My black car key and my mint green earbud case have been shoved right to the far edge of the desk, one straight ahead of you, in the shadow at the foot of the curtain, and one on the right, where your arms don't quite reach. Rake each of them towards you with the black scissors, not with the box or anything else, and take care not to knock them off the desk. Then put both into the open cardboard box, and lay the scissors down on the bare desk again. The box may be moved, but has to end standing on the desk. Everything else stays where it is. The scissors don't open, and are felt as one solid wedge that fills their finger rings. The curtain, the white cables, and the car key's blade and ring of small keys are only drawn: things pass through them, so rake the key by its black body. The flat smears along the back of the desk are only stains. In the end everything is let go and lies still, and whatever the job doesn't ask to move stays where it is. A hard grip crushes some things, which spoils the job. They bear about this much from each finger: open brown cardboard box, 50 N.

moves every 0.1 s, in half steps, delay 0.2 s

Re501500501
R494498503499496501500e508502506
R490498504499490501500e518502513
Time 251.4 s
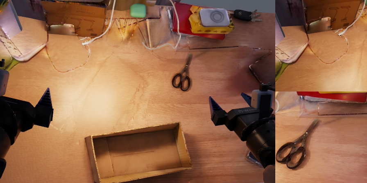C569 R599680311482557580598504519104e620638192 L468650302518557580598496480103e456625183

R488494508499484501500e526504522
R486492508496482501500e533504529
R481484512497478500500e540504537
R477478511497472500500e544502541
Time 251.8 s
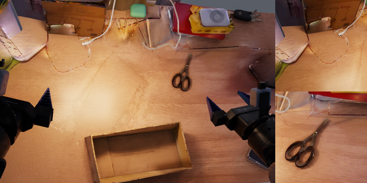C569 R596680312473559576596507529104e625638195 L468650302518557580598496480103e456625183

R476474509499470501500e546498547
R474466508500466500500e549496550
R474458502500464500500e552492556
R474448502500462500500e552488558
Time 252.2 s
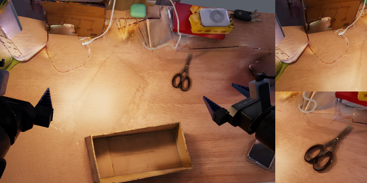C569 R589674313455560566586509550104e634638205 L468650302518557580598496480103e456625183

R475442496501458499500e550484563
R476432492507458499500e549478561
R481428485507458499500e546474558
R482426478507456499500e543470558
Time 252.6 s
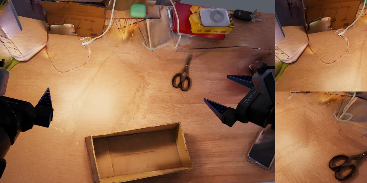C569 R582662311436559550566509574104e645634217 L468650302518557580598496480103e456625183

R487424477510458499500e539466557
R490424471510460496500e535464552
R493426469510462496500e532464549
R494430467510464499500e527464543
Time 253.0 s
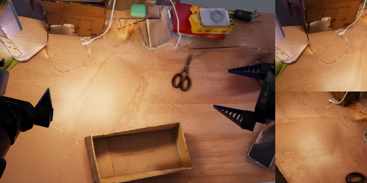C569 R578647304424557530539504592104e653628228 L468650302518557580598496480103e456625183

R498438469510466499500e523468536
R501448472510472499500e519470529
R502456476507478499500e515476522
R502468482506484497500e511482517
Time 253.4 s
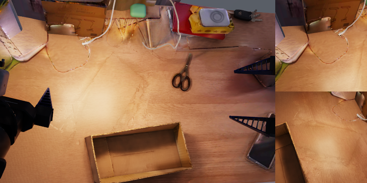C569 R577633296418556513514497599104e658622236 L468650302518557580598496480103e456625183

R502480490504492499500e505488509
R502492496e503496500
hold
hold
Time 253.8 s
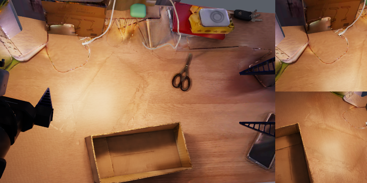C569 R577629294418556509507495600104e660619238 L468650302518557580598496480103e456625183

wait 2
L503502503e500502503
L514506509500500494500e501506510
L531512518499500487500e502514520
L546518526496500481500e503522530
L562522535497502476500e504526543
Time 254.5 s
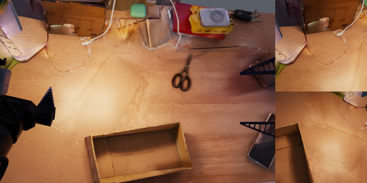C569 R578629294418556509507495600104e660618238 L471652303520556580598492481103e457627186

L579524541495504474500e507530551
L598528543493504471500e509532560
L616528542491508470500e512532568
L632528541488510470500e514530577
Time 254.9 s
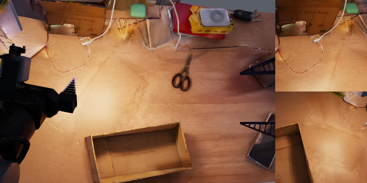C569 R578629294418556509507495600104e660618238 L487657311532554578594473480103e458632195

L646526539485512473500e517528585
L662524530485516475500e521524590
L669526517484520480500e524518593
L673528503484522485500e528510597
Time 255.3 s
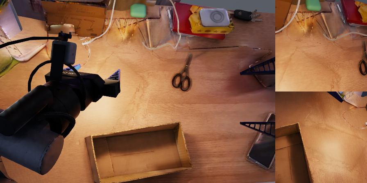C569 R578629294418556509507495600104e660618238 L516663319549554569585452477103e461638212

L670528492483522491500e532504599
L663532479485524498500e535496599
L651536468486524505500e538488599
L634544459488522511500e539480595
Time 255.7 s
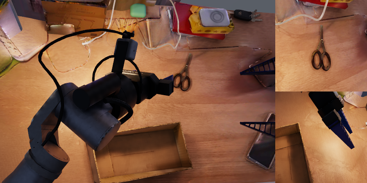C569 R578629294418556509507495600104e660618238 L551669318562557553577443472103e468639232

L612550459492520518500e541474591
L588556459496520523500e541468585
L563558468502518526500e540464578
L539562477507514529500e539460571
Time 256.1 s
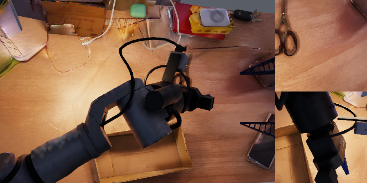C569 R578629294418556509507495600104e660618238 L576679309562568540578449465103e476634250

L520560489512512530500e539456565
L501556504513510529500e538456558
L488548519516506529500e534456551
L476540530519504526500e532456544
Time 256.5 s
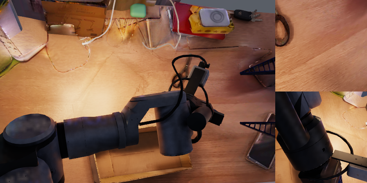C569 R578629294418556509507495600104e660618238 L581692307550577540584468456103e483625264

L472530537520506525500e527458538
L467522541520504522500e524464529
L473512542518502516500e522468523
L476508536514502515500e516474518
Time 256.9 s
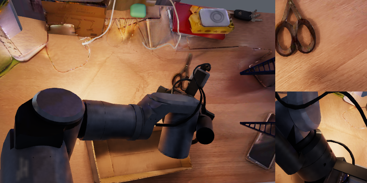C569 R578629294418556509507495600104e660618238 L575698314538578550587489451103e489617272

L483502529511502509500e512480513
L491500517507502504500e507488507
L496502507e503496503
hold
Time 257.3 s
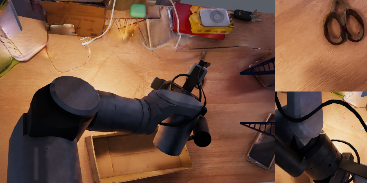C569 R578629294418556509507495600104e660618238 L572699320533576556587499450103e492613275

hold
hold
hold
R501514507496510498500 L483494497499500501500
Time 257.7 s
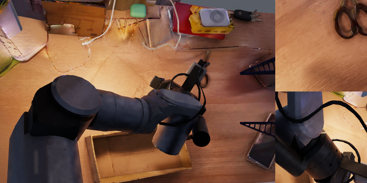C569 R578629294418556509507495600104e660619238 L571700320533576556586500450103e491612275

R505528514490520495500 L465488495497502503500
R505542514486526494500 L446484495496502504500
R505546517485528492500 L444482492493502504500
R505548517483530491500 L442482491493502504500
R505546517485530492500 L442482491494502503500
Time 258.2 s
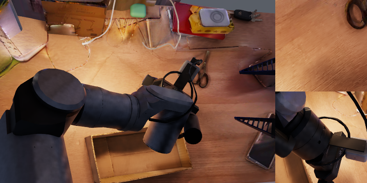C569 R579636298423561519525503597104e660619236 L562697319531579552586500449103e483608276

R505546517485530492500 L442482491493504504495
R505546517485530492500 L442482491494504505495
R504546516485530492495 L444480492496502504495
R502544517485530492495 L442482488494502503500
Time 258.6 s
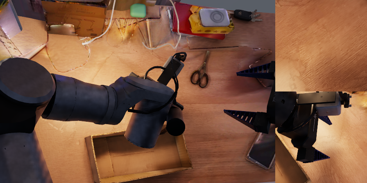C569 R582646303433569529548511587104e659620235 L549693318530582548585500447100e473601276

R502544517485528492500 L442480491494502503500
R502546517485528492500 L441482492493502504500
R504546519485530492500 L442482491494504505500
R505546517485530492500 L441482492496502504500
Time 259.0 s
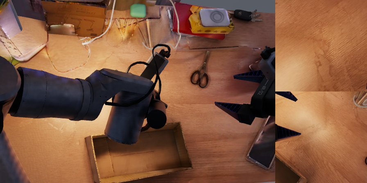C569 R583656307445576535568516572099e656623238 L537689315529585544584500446098e464593274

R505546517485530492500 L442482491494502503495
R502546517483530491500 L441482492493502504495
R502546517483530491495 L466488496
R504546519485530492495 L492496500
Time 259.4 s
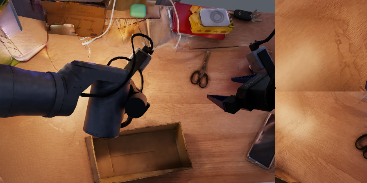C569 R585665311459584537584518551100e651626242 L525686314527588539583500444094e457586271

R505546517485530492500
R505546517485530492500
R504546519485530492500e476500536
R504548519483530491500e476494539 Le495510494
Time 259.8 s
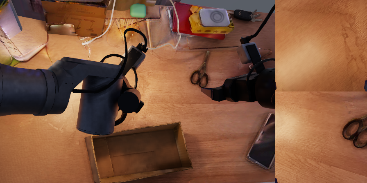C569 R587673315472589536594518531095e646628248 L523685314526588539583500444094e455584270

R508546520485530490500 Le495510494
R506548519483530491500
R506548519483530491495
R506546519485530492495
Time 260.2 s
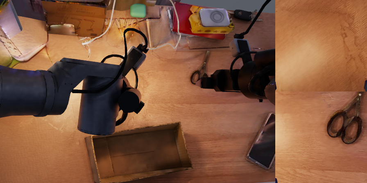C569 R589684320487595529599513503095e638629256 L524685314527588539583500444094e455585270

R505542514486528491500e473488536
R507536513488524492500e480484535
R505528512492518494500
R500518506494510497500
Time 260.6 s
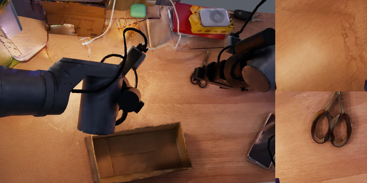C569 R590692323497598522598507483091e632628261 L524685314527588539583500444094e455585270

R498516504494508497500
R501516507494510497500
R501516504496510498500e495488515
R501512504497508497500e500486514
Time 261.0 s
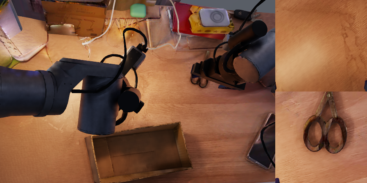C569 R591696325501599516596503473091e629627265 L524685314527588539583500444094e454585270

R504510504497506497500
R499510501496506498500
R499512501496506498500
R498510504497506497500
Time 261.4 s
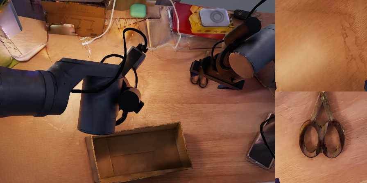C569 R592698326504599514595501468091e627625268 L524685314527588539583500444094e454585270

R499508501
R497504500e504492504
Re507492504
hold
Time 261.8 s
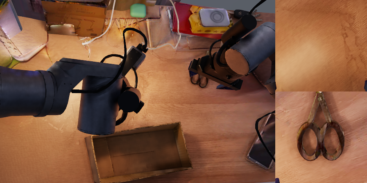C569 R591699326505599513594500465091e626625269 L524685314527588539583500444094e454585270

hold
hold
R502512511500500500495
R505522523500500500495
R508534526500502500495
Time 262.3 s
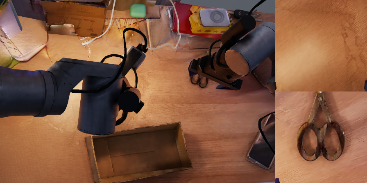C569 R592700327505599513594500465089e625624270 L524685314527588539583500444094e454585270

R508542526
R508544514
R505540509
R503526503
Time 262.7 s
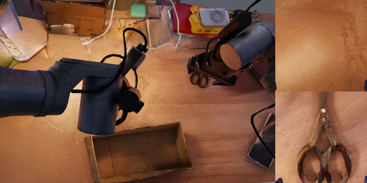C569 R593708332505599513594500465084e621624272 L524685314527588539583500444094e454585270

R501510501
R501502501500498500460
R500502500500498500460
R499502499500500500460
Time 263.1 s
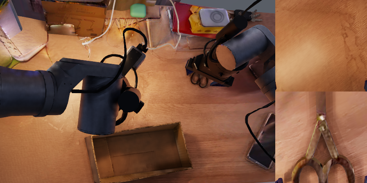C569 R593711333505599513594500465070e619624272 L524685314527588539583500444094e454585270

R499502499500500500460
R499502499500500500460
R499502499500500500460
R487480495500502500490
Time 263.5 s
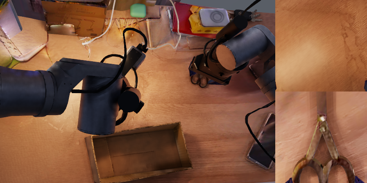C569 R593711333505599513594500465062e619624272 L524685314527588539583500444094e454585270

R476458492500506500490
R461468490500510500490
R448486488501514501490
R437496482501514501490
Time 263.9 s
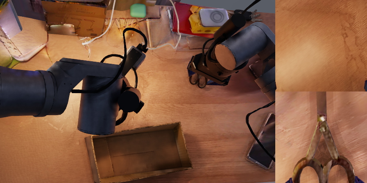C569 R589706331506599512592499460062e618624272 L524685314527588539583500444094e454585270

R441498481500514500490
R441498481500514500490
R442496485501514499490
R444504484500514500490
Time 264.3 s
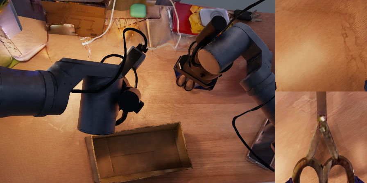C569 R576706327507599511586500449062e612626272 L524685314527588539583500444094e454585270

R447510484500512500490
R469524490500508500490
R487532498e490492507
R503520500500502497522e500492508
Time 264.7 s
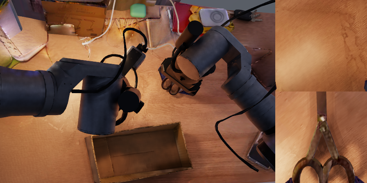C569 R565709324507599511582500443062e605626272 L524685314527588539583500444094e454585270

R507504504502500496522
R504500502501500499518
hold
hold
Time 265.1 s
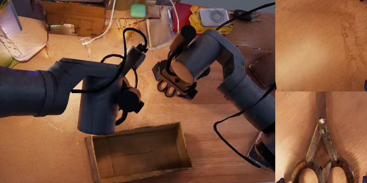C569 R566711324508599511581500442082e604625272 L524685314527588539583500444094e454585270

hold
hold
R504470499501496501500
R506440497501492501500
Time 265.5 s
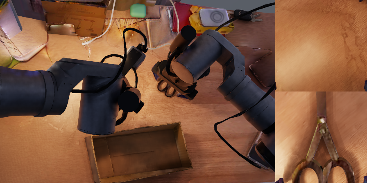C569 R566711324508599511581500442082e605625272 L524685314527588539583500444094e454585270

R501448501503494503500
R507454499508482506496
R519450491511470506500
R523450489512466508494e582490492
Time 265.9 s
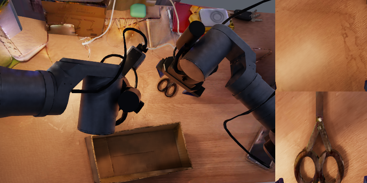C569 R568702323507599514585502447082e611625272 L524685314527588539583500444094e454585270

R520456489512466508500e580484491
R526460490514464506495
R520460487512464508500
R522458488512466508495
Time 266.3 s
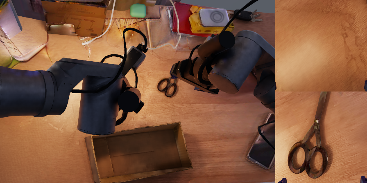C569 R574691321496597524596510473075e628623269 L524685314527588539583500444094e454585270

R522454491512466508500
R520456489512466508495
R517458489514468506500
R515460486514468506495
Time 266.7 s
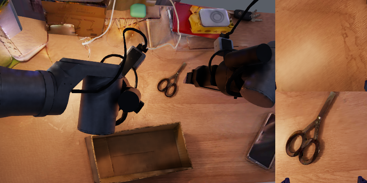C569 R579683319485594530599516500069e642619264 L524685314527588539583500444094e454585270

R510460488512466508500
R509462486512466508495
R508462488512466508500
R505464485512466508500
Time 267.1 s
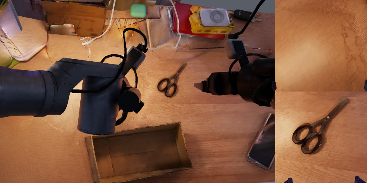C569 R582675316473590534595519526063e653613259 L524685314527588539583500444094e454585270

R503462486514468506500
R498466483514468506495
R495466483512466508495
R495466483512468508495
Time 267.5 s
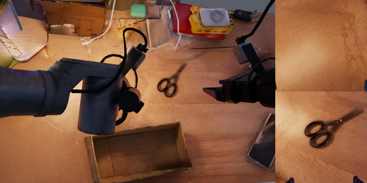C569 R582669313461586534585519548060e660607254 L524685314527588539583500444094e454585270

R495466486514468506500
R494468481514466506500 L518506502
R492468483512468508500 L538514503
R492468483511468506495 L556520505
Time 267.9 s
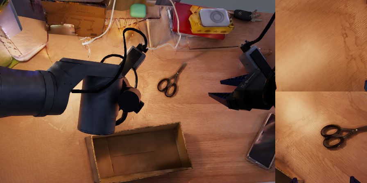C569 R581661309448580529566517573055e666601249 L524686314526588539583500444094e456587271

R493468484513468505495 L559524508
R495468486514468506495 L562524508500502500500
R493468484512468508500e506496486 L562524508
R495468486512468508500e505500490 L562524508
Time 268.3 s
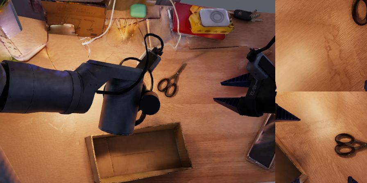C569 R579655304438575521544512589049e668597246 L537690315527588539582500443094e465592275

R493468484512468508500 L562524508
R495472486511472506495 L556522508
R496476490510476505495 L546518506
R496480493508482503500 L535516505501500499500
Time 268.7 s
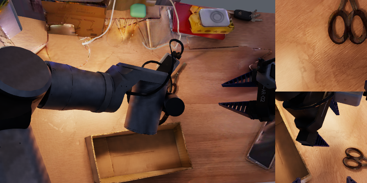C569 R578649300430570512521505598046e669596245 L550695316527588538582500443094e476598278

R496486498504490502500 L520508504
R496488496504490502500 L518506502
R495486494506488503500 L523508504
R496486496504490504500 L523508501
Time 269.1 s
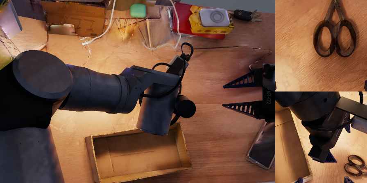C569 R577646299428569507511501599044e669596245 L555698317527588539582500443094e482601279

R497490497503492503500 L515506502
R497492500503494503500 L514504500
R496492498503494503500 L513504502
R496492498 L511504500
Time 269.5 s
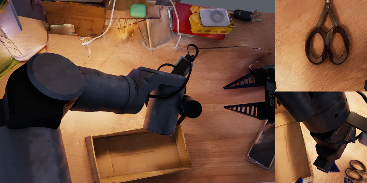C569 R577645298427568504505500600044e669596245 L558699317527588539582500443094e485602279

R497490500503496500500 L511504500
R496490498504494502500e496516501 L513504499
R496492498504494502500e494518500 L511502500
R497496500 L506500500
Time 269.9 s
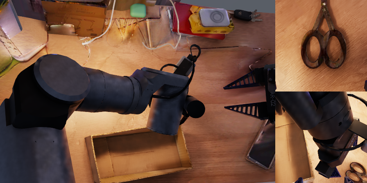C569 R577643297426568502501498600044e669597245 L560700317527588539582500443094e487603279

hold
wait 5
L510510510500502500494
L515518519500502500494
L513530526500500503492
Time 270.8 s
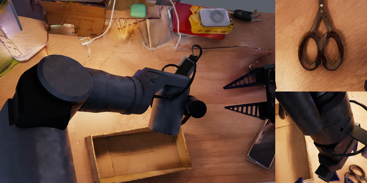C569 R576643297426567502500497600044e668598246 L561700317528588539582499443092e488604279

L512540527500500503494
L509540522
L504538519
L501526510
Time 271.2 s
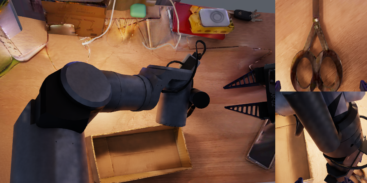C569 R576643297426567502500497600044e668598246 L566707323528588539581500442084e495607278

L497514506
L496508501500500500460
L497506497500500500460
L496504498499500501460
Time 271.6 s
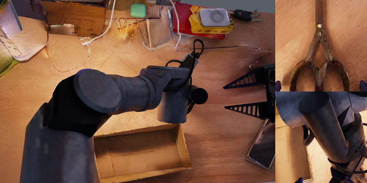C569 R576643297426567502500497600044e668598246 L566710325528588539582500442069e498609277

L496504498499500501460
L496504498500500500460
L496504498501500501460
L495474494502504496490
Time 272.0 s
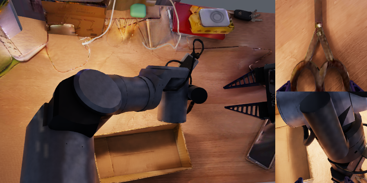C569 R576643297426567502500497600044e668598246 L566710325528588539581499442061e497609277

L492444488505510490490
L495436488511518482490
L502448476514524476490
L497464470512524475490
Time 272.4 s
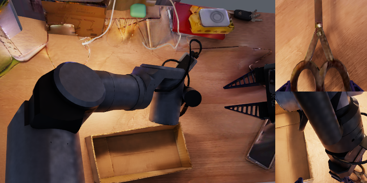C569 R576643297426567502500497600044e668598246 L564704323534585540578497438061e490606278

L497466470512524472490
L494464473514524474490
L493464471512524475490
L495462474514524474490
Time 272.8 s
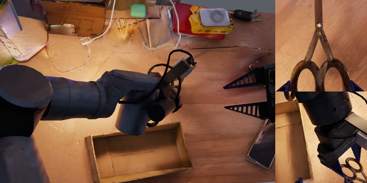C569 R576643297426567502500497600044e668598246 L563695317559571539562491422061e471606273

L492464477514524474490
L491466476512524475490
L489464480514524476490
L489464480515522475490
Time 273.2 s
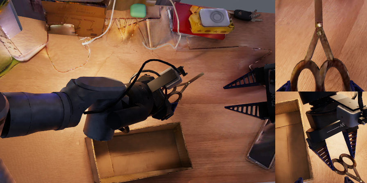C569 R576643297426567502500497600044e668598246 L562687311578554532544489411061e460608266

L488464481515522475490
L488466478514524476490
L486466483515524475490
L487466480515522475490
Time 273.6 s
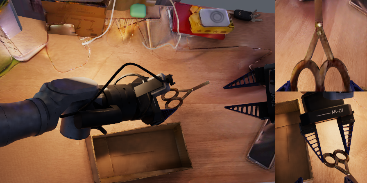C569 R576643297426567502500497600044e668598246 L561680305591536521525492404061e455611260

L487468480514522476490
L491466478514524476490
L489466480515524475490
L493480490509514486490
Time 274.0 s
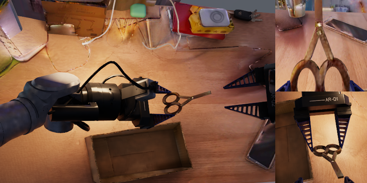C569 R576643297426567502500497600044e668598246 L558672300598516506506499400061e456613259

L497498503
L500498503
L500496503
L501496501
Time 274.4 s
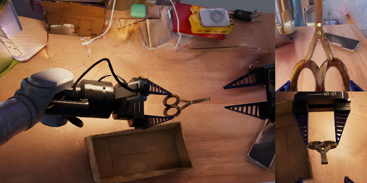C569 R576643297426567502500497600044e668598246 L557670298599510501501503400061e458615259

L503496500
L501496501
L501496501
hold
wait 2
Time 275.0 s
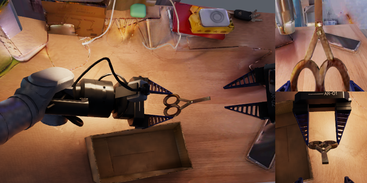C569 R576643297426567502500497600044e668599246 L557670298599510501500503400061e458615259

R493512501
R484524501499500501500
R477534499496500501494
R479534501497500500494
R480528499
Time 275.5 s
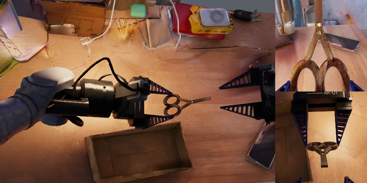C569 R574647298426567502500497600041e667601247 L557670298599510500500503400061e458615259

R489516500
R492512500
R490514501497502500500e490522501
R490516498e487522501
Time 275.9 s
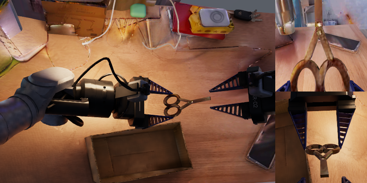C569 R571651298426567501499497600038e664605248 L557670298599510500500503400061e458615259

R492512500
R493512498
R493512498
R492512500
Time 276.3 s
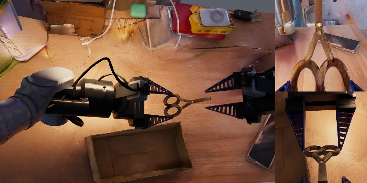C569 R569654298426567501500499600038e663608249 L557670298599510500500503400061e458615259

R494510500
R497504497499500501462
R499502499499500501462
R499502499499500501478
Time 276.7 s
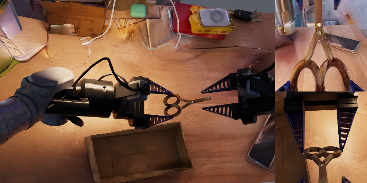C569 R568655298426567501500499600023e662609249 L557670298599510501500503400061e458615259

R500502500499500501479
R499502499500500500479
R499500499500500500479
R500500500
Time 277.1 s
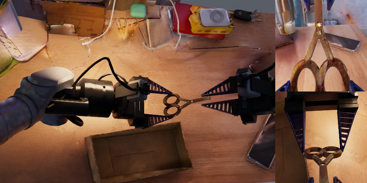C569 R568655298426567501500499600022e662609249 L557670299599510501500503400061e458615259

R501500499
hold
hold
hold
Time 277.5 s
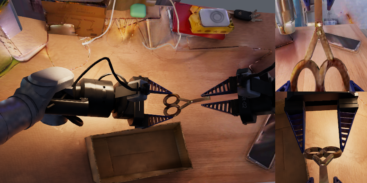C569 R568655298425567501500499600022e662609249 L557670299599510501500503400061e458615259

L501500499499500499522
L501500499499500499522
L500502500500498500518
L497504503
L497502503
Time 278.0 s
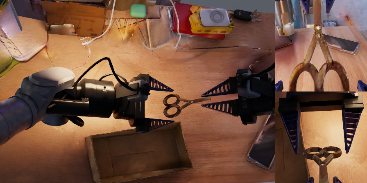C569 R568655298425567501500499600022e662609249 L558670298600510500500503400082e458615259

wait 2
L479498501
L459496500
L445494502498496504500
L439492502497494506500
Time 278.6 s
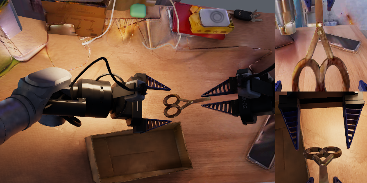C569 R568655298425567500500499600022e662609249 L555669299600510501501503400082e456614258

L439490502495486510500
L442488502494478514500
L448480502494476517505
L455478504494474517505
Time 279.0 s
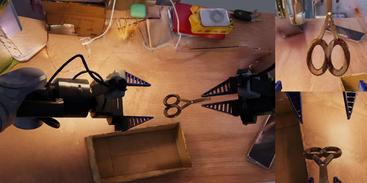C569 R568655298425567501500499600022e662609249 L540667301598518512512501401082e446606253

L479484501497486508500
L483488497497488508500
L473488503497482511500
L472486502497484511500
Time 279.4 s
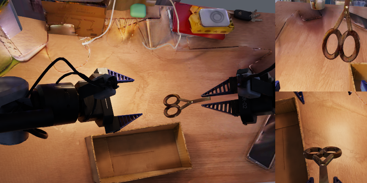C569 R568655298425567501500499600022e662609249 L532665302593528525527499404086e437597246

L489492500497492506500
L492492500498494504505
L487494501498492507505
L487494501498492507500
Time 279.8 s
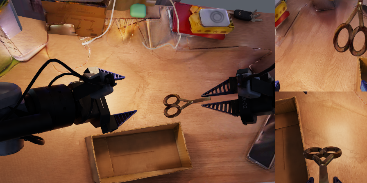C569 R568655298425567501500499600022e662609249 L528663303588534533535499406088e434592242

L492494500498494504500
L492496500500494503500
L492496500500496503500
L492496500498496504500
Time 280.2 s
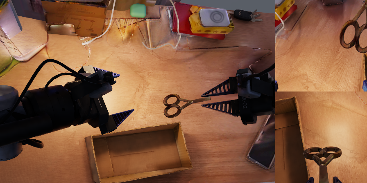C569 R568655298425567501500499600022e662609249 L525662303585538537541500409090e433589240

L491496503498494504500
L496496501
hold
hold
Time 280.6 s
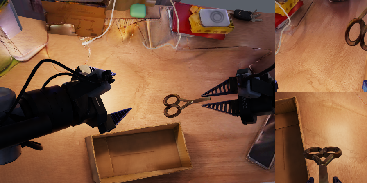C569 R568655298425567501500499600022e662609249 L523661304582540540544500410090e432587238

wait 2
R500502503e497502503
R500508508497506497490e496504504
R501516518496512496490e493508507
R499526525497514494490e490510507
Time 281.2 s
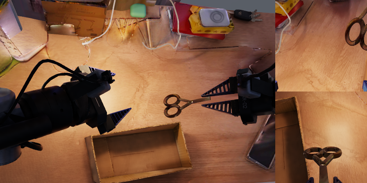C569 R568656299426567501501499600022e662609249 L523661304582540540544500410090e432587238

R500532533496520493490e487514509
R500536538495524491490e484516512
R501540545495528491490e481518515
R500542550495532491490e477520516
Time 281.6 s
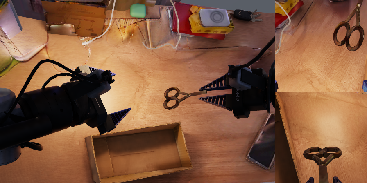C569 R569661305430571509514502599022e660611250 L523661303583540540544500410090e432587238

R500542552495534491490e475522518
R497540555497534491490e471522519
R495538556499536493490e470522520
R492536556502536496490e468520519
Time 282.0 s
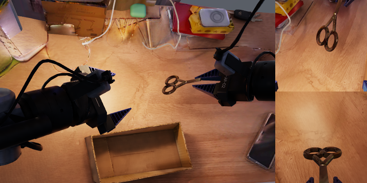C569 R570670316439576523538503592022e655615253 L523661303583540540544500410090e432587238

R492532559503536497490e467520520
R488526558504536499490e464520520
R484520559506536500490e462518521
R480514554507534502490e462516521
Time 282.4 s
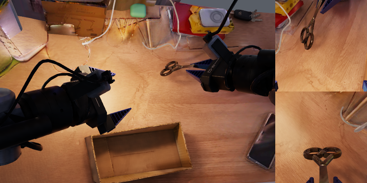C569 R569677329451578540563500578022e649620257 L523661303583540540544500410090e432587238

R478506553511532503490e464514520
R474502549514528506490e465512516
R472498543512524508490e465512516
R470492539512522508490e465510516
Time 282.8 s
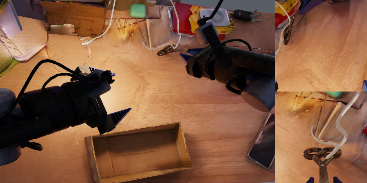C569 R566678342462573557581497558022e641623261 L523661303583540540544500410090e432587238

R468486536514520509490e467508514
R468486530514516509490e470508512
R469486526511512509490e474506510
R471486519510508507490e478504509
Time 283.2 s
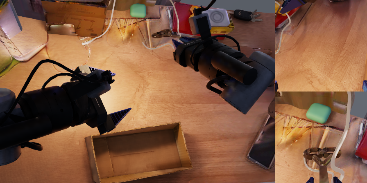C569 R560675351469563571591498542022e634625264 L523661303583540540544500410090e432587238

R475486515510506507490e481504506
R481490509507506504490e486502505
R488496505e490500504
R493498501e496500501
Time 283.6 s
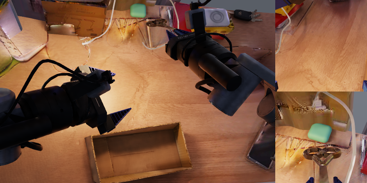C569 R555673355471557577593500536022e630626266 L523661303583540540544500410090e432587238

hold
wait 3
R491506519 L494500505496492504500
R483510540 L487500509490484507500
R480514554 L485498511487480509500
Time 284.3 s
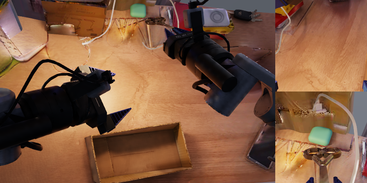C569 R554673356471557577593500536022e627625268 L522662304581542541546499411090e431586238

R479516563497500500490 L484500512485476511500
R481518564 L484496515485476511500
R479514566 L483498514483476511500
R479518563496500498490 L484496515485476511500
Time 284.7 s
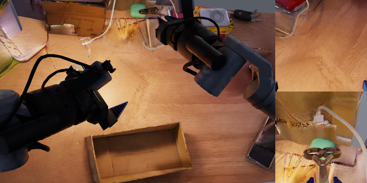C569 R549676369470557576593500536022e618622273 L518662307569553549561494421090e431583237

R481516564 L485498514485476511500
R488526555 L484498515485476511500
R493542542501502499490 L485496516485476511500
R501552518503502500490 L487496515485476511496
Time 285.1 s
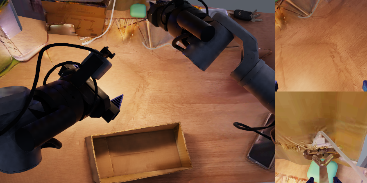C569 R544679381469558575593501537022e605617279 L513663310554565554576491435090e431581239

R508548500 L485494516485476511500
R513528485487502495490 L485494516485476511500
R512502481473502489490 L487496518487476512500
R510478469478506491490 L487496518487476512500
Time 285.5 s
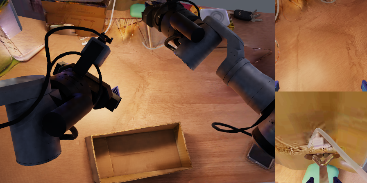C569 R544688382471559575593501536022e597616279 L509663312539575554586491450087e433580243

R515480448483512494490 L485496519485476511500
R514496433492514497490e562512497 L484494521485476511500
R509500431497514500490e556518489 L482494522488476511500
R508504427500512497490 L481496521488476511495
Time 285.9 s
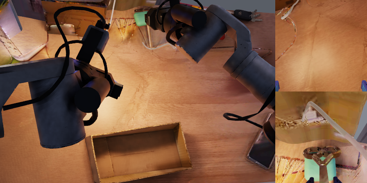C569 R548685373481572567597501526022e603615280 L505663315520585549595495471087e438581252

R507504428500516500490 L481498518485476511495
R501502425499516501490 L491496514493486507500
R503502427499516501490 L501494510
R501502428500514500490 L503498503
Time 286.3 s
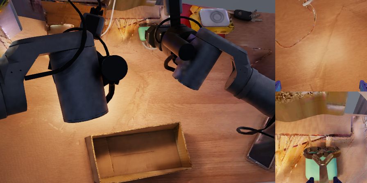C569 R550685358490572569599500514022e610620277 L501663318506590544599500486083e442582258

R501504428500512500490
R498504425
R501504425
R504504428
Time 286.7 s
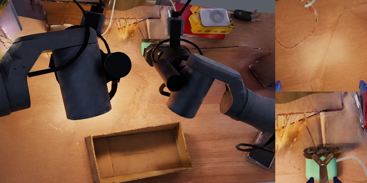C569 R551685345496571570600500506022e613625273 L501663318506590544599500486083e443582259

R504504428
R502484443
R503466459
R499456487
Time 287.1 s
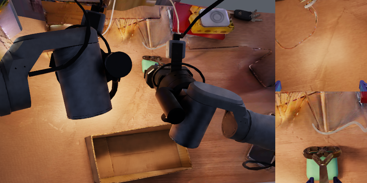C569 R552684330496572570600499506022e616628268 L501663318506590544599500486083e443582259

R500460506
R500462514
R500470508
R500476508
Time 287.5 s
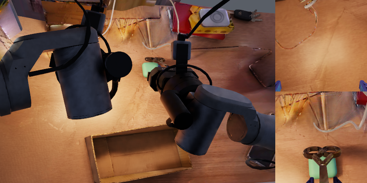C569 R552676329496572569600500506022e617627269 L501663318506590544599500486083e443582259

R501482507
R503486506
R501488504
R500488506
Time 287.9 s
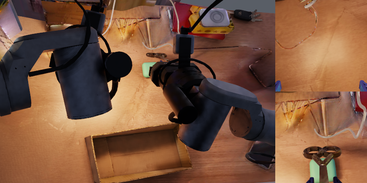C569 R552672330496572570600500506022e617625271 L501663318506590544599500486083e443582259

R501488504e504486513
R500490503e504484513
R500490503
R500496500
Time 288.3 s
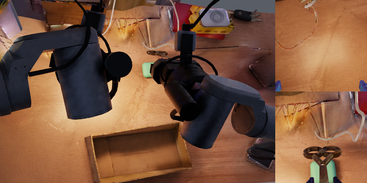C569 R552670331496572570600500506022e617624273 L501663318506590544599500486083e443582259

hold
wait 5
R507502504500502503490e507502496
R528506515498504507490e525510485
R560514529497510511490e548520466
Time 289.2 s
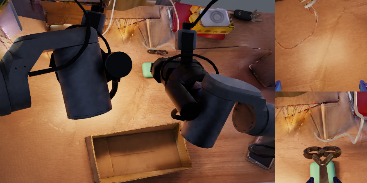C569 R552670331495572570600501506022e619624272 L501663318506590544599500486083e443582259

R596516542498516513490e564526448
R631516550502518511490e577526433
R665510551507520507490e586520420
R692502545511522500490e585512412
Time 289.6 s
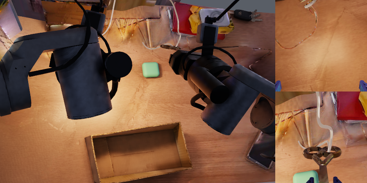C569 R567672338495572570600508499022e628627265 L501663318506590544599500486083e443582259

R704492534516520493490e580502409
R697482518516516488490e572492413
R674474507516514485490e559486426
R633472502513510485490e542486442
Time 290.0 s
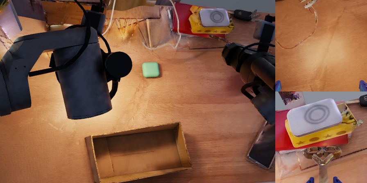C569 R606671347505565576599508487022e645628248 L501663318506590544599500486083e443582259

R579484497506504489490e522490465
R530492497e509496486
R504498499
hold
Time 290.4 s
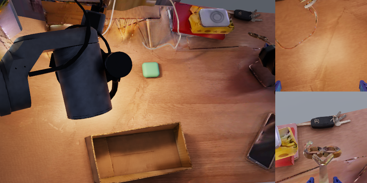C569 R630666347515558580598500481021e653626238 L501663318506590544599500486083e443582259

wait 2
R505508520 L515512505500496500500
R508514541496500501490 L534524510
R508516555 L549534509499494499500
R511516564496500501490 L550538513499492499500
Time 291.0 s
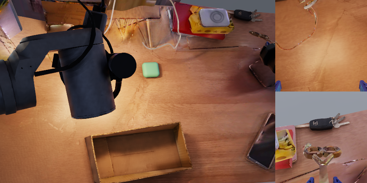C569 R630668351515559579598500482021e652626241 L505665319506590544599500487083e446585262

R511520564 L553540513500492500500
R512516566497500500490 L552538515500492500500
R511520564494500500490 L553538513499492501500
R512520566494502500490 L550538516499492501500
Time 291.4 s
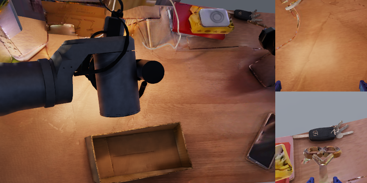C569 R632670363514561578598500482021e649624250 L515672322504590544600499493083e455592269

R512518566496502501490 L553540513500492500500
R511520564494500503490 L549540514500490500500
R513520564 L553540513500492500500
R512518566494500500490 L550538516501492501500
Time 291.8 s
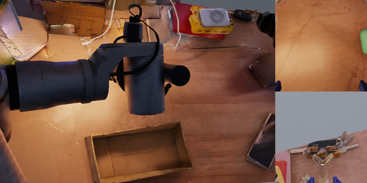C569 R635675379514564575598501482021e641620264 L528681325501590544600499500083e469600275

R511530556 L552540515499492501500
R511534550 L550540516499492501500
R509550519500502500490 L550538516500490500500
R504548499503502500490 L550538516500490500500
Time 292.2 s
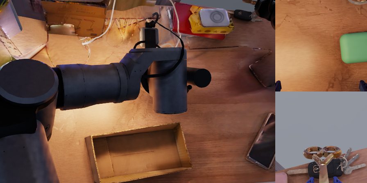C569 R637680391513566574599500483021e631615275 L539690328497590544600500506083e484606277

R501534477489502500490 L550538516500492500495
R496514466477500502490 L550538516500492500495
R490492460486498502490 L527524511
R489492444493500501490 L503506506
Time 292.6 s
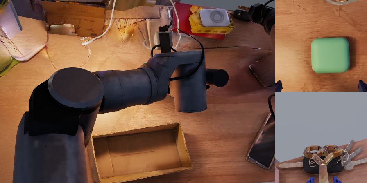C569 R637687388513571569598500482021e628615276 L551698331495590543599500512079e497610277

R488502432 L496500504
R484502433
R485502432
R485502432
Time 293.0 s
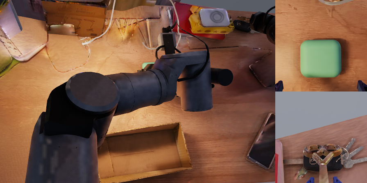C569 R634686375513573567598500481021e638619267 L551699332494590544599500513079e501611276

R488500432
R487500433
R488500432
R487500430
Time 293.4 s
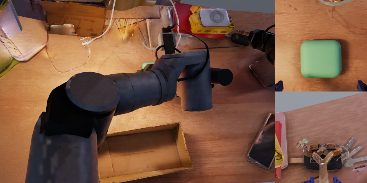C569 R632686361513573567598500481021e645624255 L552699332495590544599500513079e501611276

R487502430
R487502430
R488502432
R491502437 Le501490504
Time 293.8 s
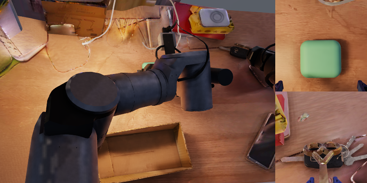C569 R629686347512573567598500481021e650626245 L552699332495590544599500513079e501611276

R494500459 Le500488506
R499484490 L494498503
R503472509 L496500501
R504468516
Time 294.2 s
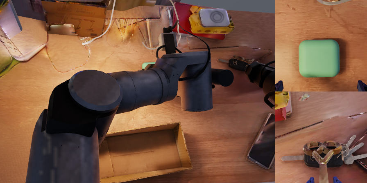C569 R627686338512574567598500482021e652627238 L552698332495590544599500512079e501610277

R502474511
R501478510
R500482508
R503486506
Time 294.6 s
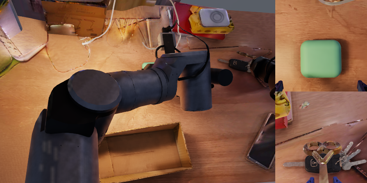C569 R628680340512573567598500481021e653625240 L551699332495590543599500513079e501610277

R503488506
R501488504
R500488506
R500490506
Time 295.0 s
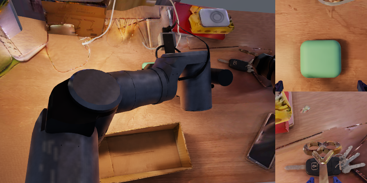C569 R628678341512573567598500481021e654624242 L552698332495590544599500513079e501609277

R501492504
R503494503
R501496501
hold
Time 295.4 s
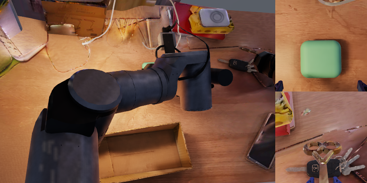C569 R628676342512573567598500481021e654624242 L551698332495590544599500513079e501609277

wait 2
R505506520503500500490 L500514506
R507512540504500499490 L500526514
R509520554504500499490 L497538517
R509524560507500499490 L495544518
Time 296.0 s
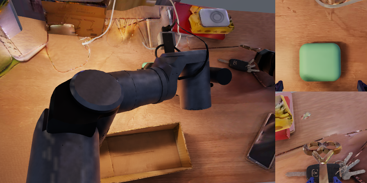C569 R629677346513572568598500481021e652624244 L552701333495590544599499512079e503610276

R513526561506502497490 L494542517
R511528558504500499490 L494538514
R511524561506500500490 L494522505500498500460
R512526560504500499490 L496508498500498500460
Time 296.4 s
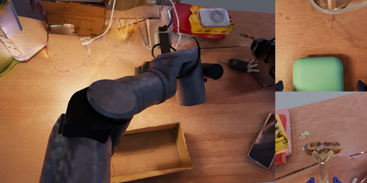C569 R631681359513568572598501482021e647625251 L551708338495590544599499512079e508613274

R511524561506500497490 L500502497499500501460
R513524561506500497490 L500504497499500501460
R508538541 L500502497500498500460
R505548523501502499490 L500502497500500500460
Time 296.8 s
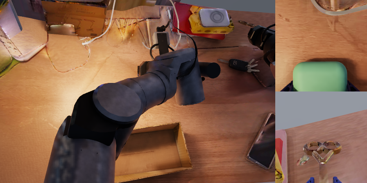C569 R633685371513565575598501482021e642625258 L551709338494590544599500513053e509614273

R498556489 L496474487497500500490
R493554466496500501490 L492446477
R496542466493500501490 L503454489
R497536476 L505462473497500497490e473472517
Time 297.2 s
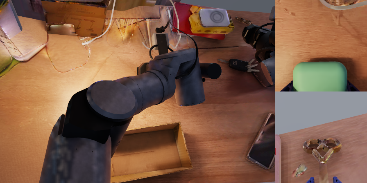C569 R634693374514564576598500481021e637626261 L549706335493590542599500514053e506612275

R494540479 L492456456493498498490e460468518
R494552473496500501490 L487448454494500500490
R498536480 L501470469
R499530484 L500470470499500499490
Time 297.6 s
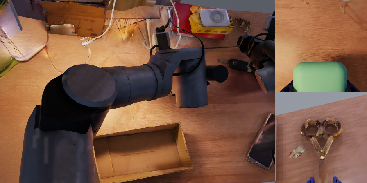C569 R633702369514566574598500481021e635629258 L547696327494592538599500516053e497607278

R496536487 L490460457496498498490
R496546484 L492452450493498498490
R499530487 L498468472
R500514492500500500521 L498476472497500497490
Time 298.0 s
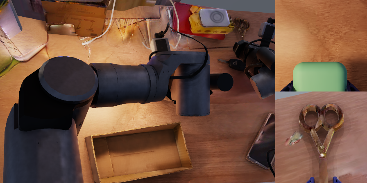C569 R633708367514566574598501481021e634630257 L545690318493594535598500518053e491604279

R499506496500500500521 L490472454496498498490
R499506496500500500517 L488472443494498497490
R499504499 L489478439494498497490
R496478481497500500500 L487486439494498500490
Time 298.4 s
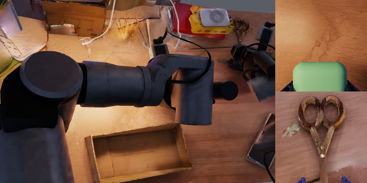C569 R633709367514566574598500482040e634631256 L544684309495595532598499519053e486602279

R493452466 L488490437493500498490
R494462481 L494494464
R490478471487498504514 L494496464499498499490
R493478452472498505514 L489496447496496498490
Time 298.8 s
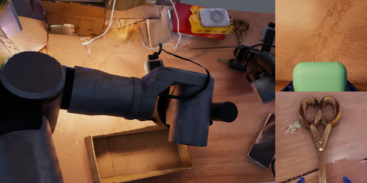C569 R632703363514567573598500482041e638630253 L541683298495596527598500519053e481602278

R492476456470496503519 L484498436493500498490
R487486463470494506513 L482498437494500500490
R491492464469496505519 L484500436494498500490e489492500
R496492463470498503513 L485500434496498498490e490490501
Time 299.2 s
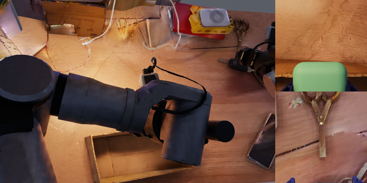C569 R630700352509582556599501484066e643626255 L538682286495597524598500522053e478602277

R495496480483498502507 L491498467
R501496483484498501513 L493498471497500500490
R498498474480498502513 L489498464
R499496479483498502507 L490500460496500498490
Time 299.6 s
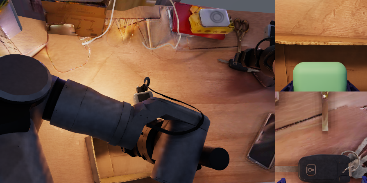C569 R629700346506591541599500485084e644623259 L536682277495598521597500523053e476602277

R500498489490500501500 L495500477e500484506
R504498499 L495498483e504478510
L495496486500500500490
L495500483
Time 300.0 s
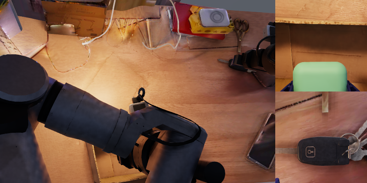C569 R628699343505594534599500486091e643621261 L534682271496598519597499523053e475601277

L495500486
L496500487499498501490
L497500491e507486507
L499500490e507484507
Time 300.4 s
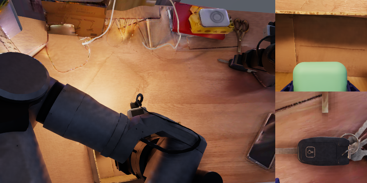C569 R628699343505594533599500486091e643621261 L533681268496598518597500524053e475600277

L499498493
L500498492
L500498494
hold
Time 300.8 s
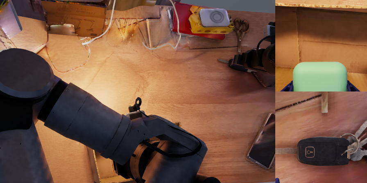C569 R629699343505594533599500486091e643621261 L532681265495598517597500524053e476599278

hold
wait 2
L499522501
L497544503
L494562497497502500490
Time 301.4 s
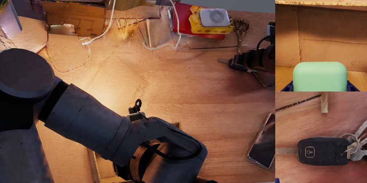C569 R629699343505594533599500486091e643621261 L533683266496598519597499524053e476600278

L494568500
L493570498
L494570497
L496564498
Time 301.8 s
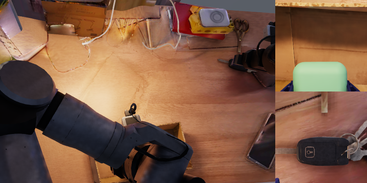C569 R629699343505594533599500486091e643621261 L532694266497598518597499523053e475605276

L496554498
R503512509 L499530499
R504524519500504500500 L497510497
R502536520 L500502500500500500514e495512491
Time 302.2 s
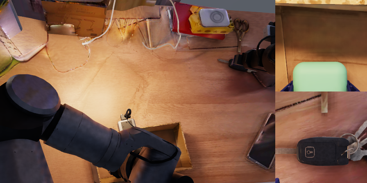C569 R629699343505594534599500485091e643621262 L531706266496598518597500523053e476611273

R501542518 L500500500500500500513e493514490
R502542514 L501500501500500500511
R500538511
R500522506500500500460 L500470500
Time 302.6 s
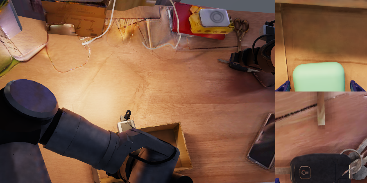C569 R630708348505594534599500483091e638622265 L531707265496598517597500523065e475612272

R497506500499500499460 L500440500
R497500500500500500460 L504448504
R494500500500500500460 L504448504
R496500501500500500460 L500436503
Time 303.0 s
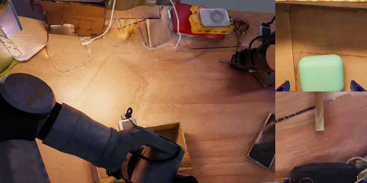C569 R630710349506594533599500483066e635622267 L531699265496598517597500523065e475608274

R497500500500498500460 L503426509
L501454504
L490462515501502499507
L471450524500504500507
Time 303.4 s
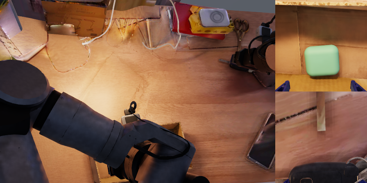C569 R630710349506594534599500483066e635622267 L531687265496598517597500522065e472601276

L468442533504504499500
R497472497 L455440542506506500509
R496444496 L439436552506510500509
R479424487 L433434560507508499512
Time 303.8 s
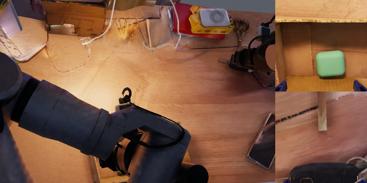C569 R630708348506594533599500483066e637621266 L523676271496598518598501519075e464591274

R464420470 L432434556504508499509
R454422466 L433434557506508500513
R454422466 L433434560508508500509
R455422463 L430434560506508500512
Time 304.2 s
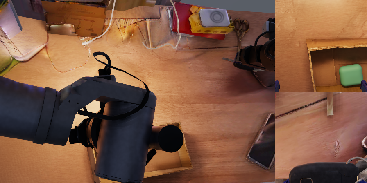C569 R624693342506594533598500483066e643620263 L508663282497598521599500512091e449576264

R455422460 L427434560506506500509
R472454479 L459460538506502500505
R492484500 L488488514
R501498501
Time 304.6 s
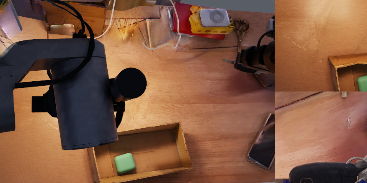C569 R615679335506594533599500484066e645619261 L496651292498597524600500508102e440567254

R501498501
R503498503
R503496503
hold
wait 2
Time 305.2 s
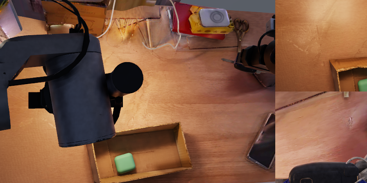C569 R616679335506594533599500483066e645619262 L496651292498597525600500507102e440566253

hold
R487500498e496500504
R451500491498496504490e487500512
R402502480497490508490e475502520
R361502465495486510490e464502531
R338500446494480511490e453498538
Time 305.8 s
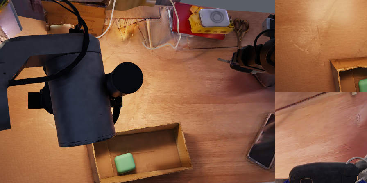C569 R606679333502594533599503485066e642619264 L496651292498597524600500507102e440566253

R329498425493476510490e448496541
R335500402491476505490e441492542
R350500383490474501490e438488542
R374502371490474498490e436484540
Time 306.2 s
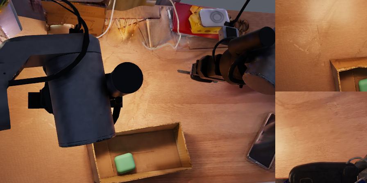C569 R576679321493596528600509496066e634618271 L496651292498597524600500507102e440566253

R404506368492476494490e439482535
R436510373493476490490e442480529
R466512387495478488490e450480525
R488512408498484489490e460482518
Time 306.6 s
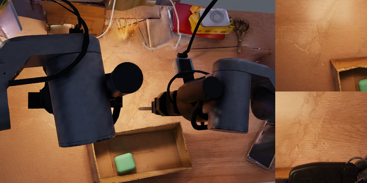C569 R552679295491598520599507511066e622615278 L496651292498597524600500507102e440566253

R498510433499488490490e468488513
R501506460499490493490e480492508
R502504485e491498503
R500502494
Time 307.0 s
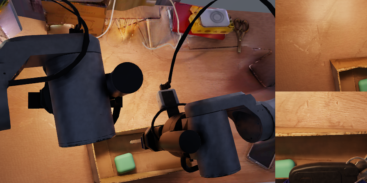C569 R549681278496598517598500522066e614612282 L496651292498597524600500507102e440566253

R499502496
R499502496
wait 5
R500516500
R499532501
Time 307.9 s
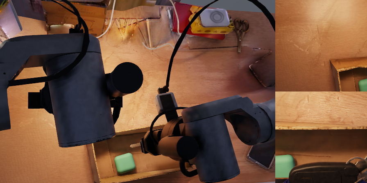C569 R549682277496598517597500522066e613612282 L496651292498597524600500507102e440566253

R500548500
R500556500e497502500
R500558497e494502500
R501554504
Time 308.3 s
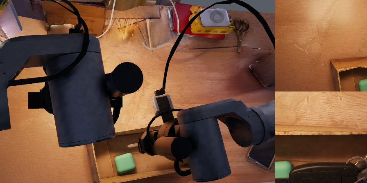C569 R549689277496598517597500522066e613614281 L496651292498597524600500507102e440566253

R499556501
R500556500
R501548499
R501542499
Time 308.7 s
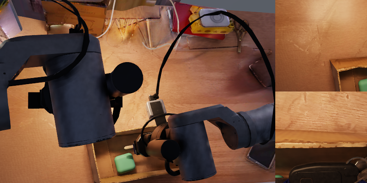C569 R548702277496598517597500522066e612617279 L496651292498597524600500507102e440566253

R501524499
R501508499
R499500501500500500514
R499500501500500500514
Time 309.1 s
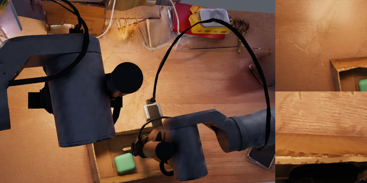C569 R549707277497599517598500522066e611619277 L496651292498597524600500507102e440566253

R499500501500500500512
hold
hold
hold
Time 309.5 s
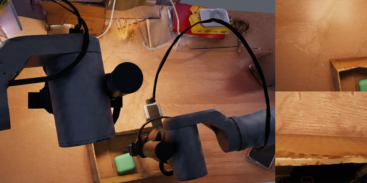C569 R548707277497599517598499522079e611619278 L496651292498597524600500507102e440566253

hold
R500470500
R500442500
R498418504
R498406504
R495400510501500501507
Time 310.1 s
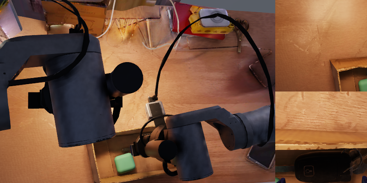C569 R549697277497599516598499522079e612615280 L496651292498597524600500507102e440566253

R495402513501500501507
R496404520501500501521
R498404527501500501518e499416534
R498442521501500501510e499436525
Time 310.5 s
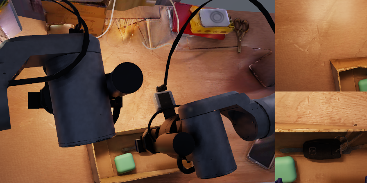C569 R548677278497599516597499522094e612606285 L496651292498597524600500507102e440566253

R497482514
hold
hold
hold
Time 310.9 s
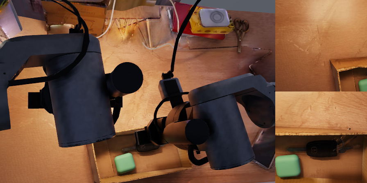C569 R548670281496599516597500522103e612598288 L496651292498597524600500507102e440566253

hold
hold
hold
hold
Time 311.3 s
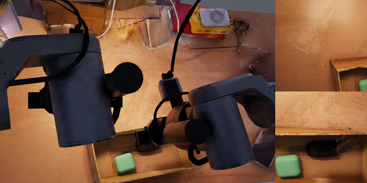C569 R548670281496599516597500522103e612598288 L496651292498597524600500507102e440566253

hold
hold
hold
hold
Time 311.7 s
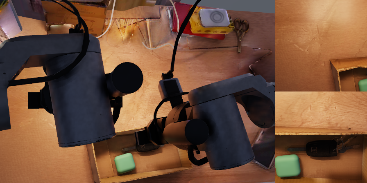C569 R548670281497599516597500522103e612598288 L496651292498597524600500507102e440566253

hold
hold
hold
hold
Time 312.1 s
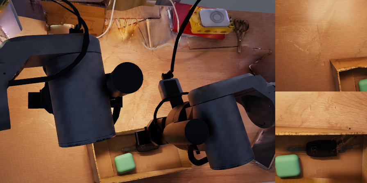C569 R548670281497599516597500522103e612598288 L496651292498597524600500507102e440566253

done
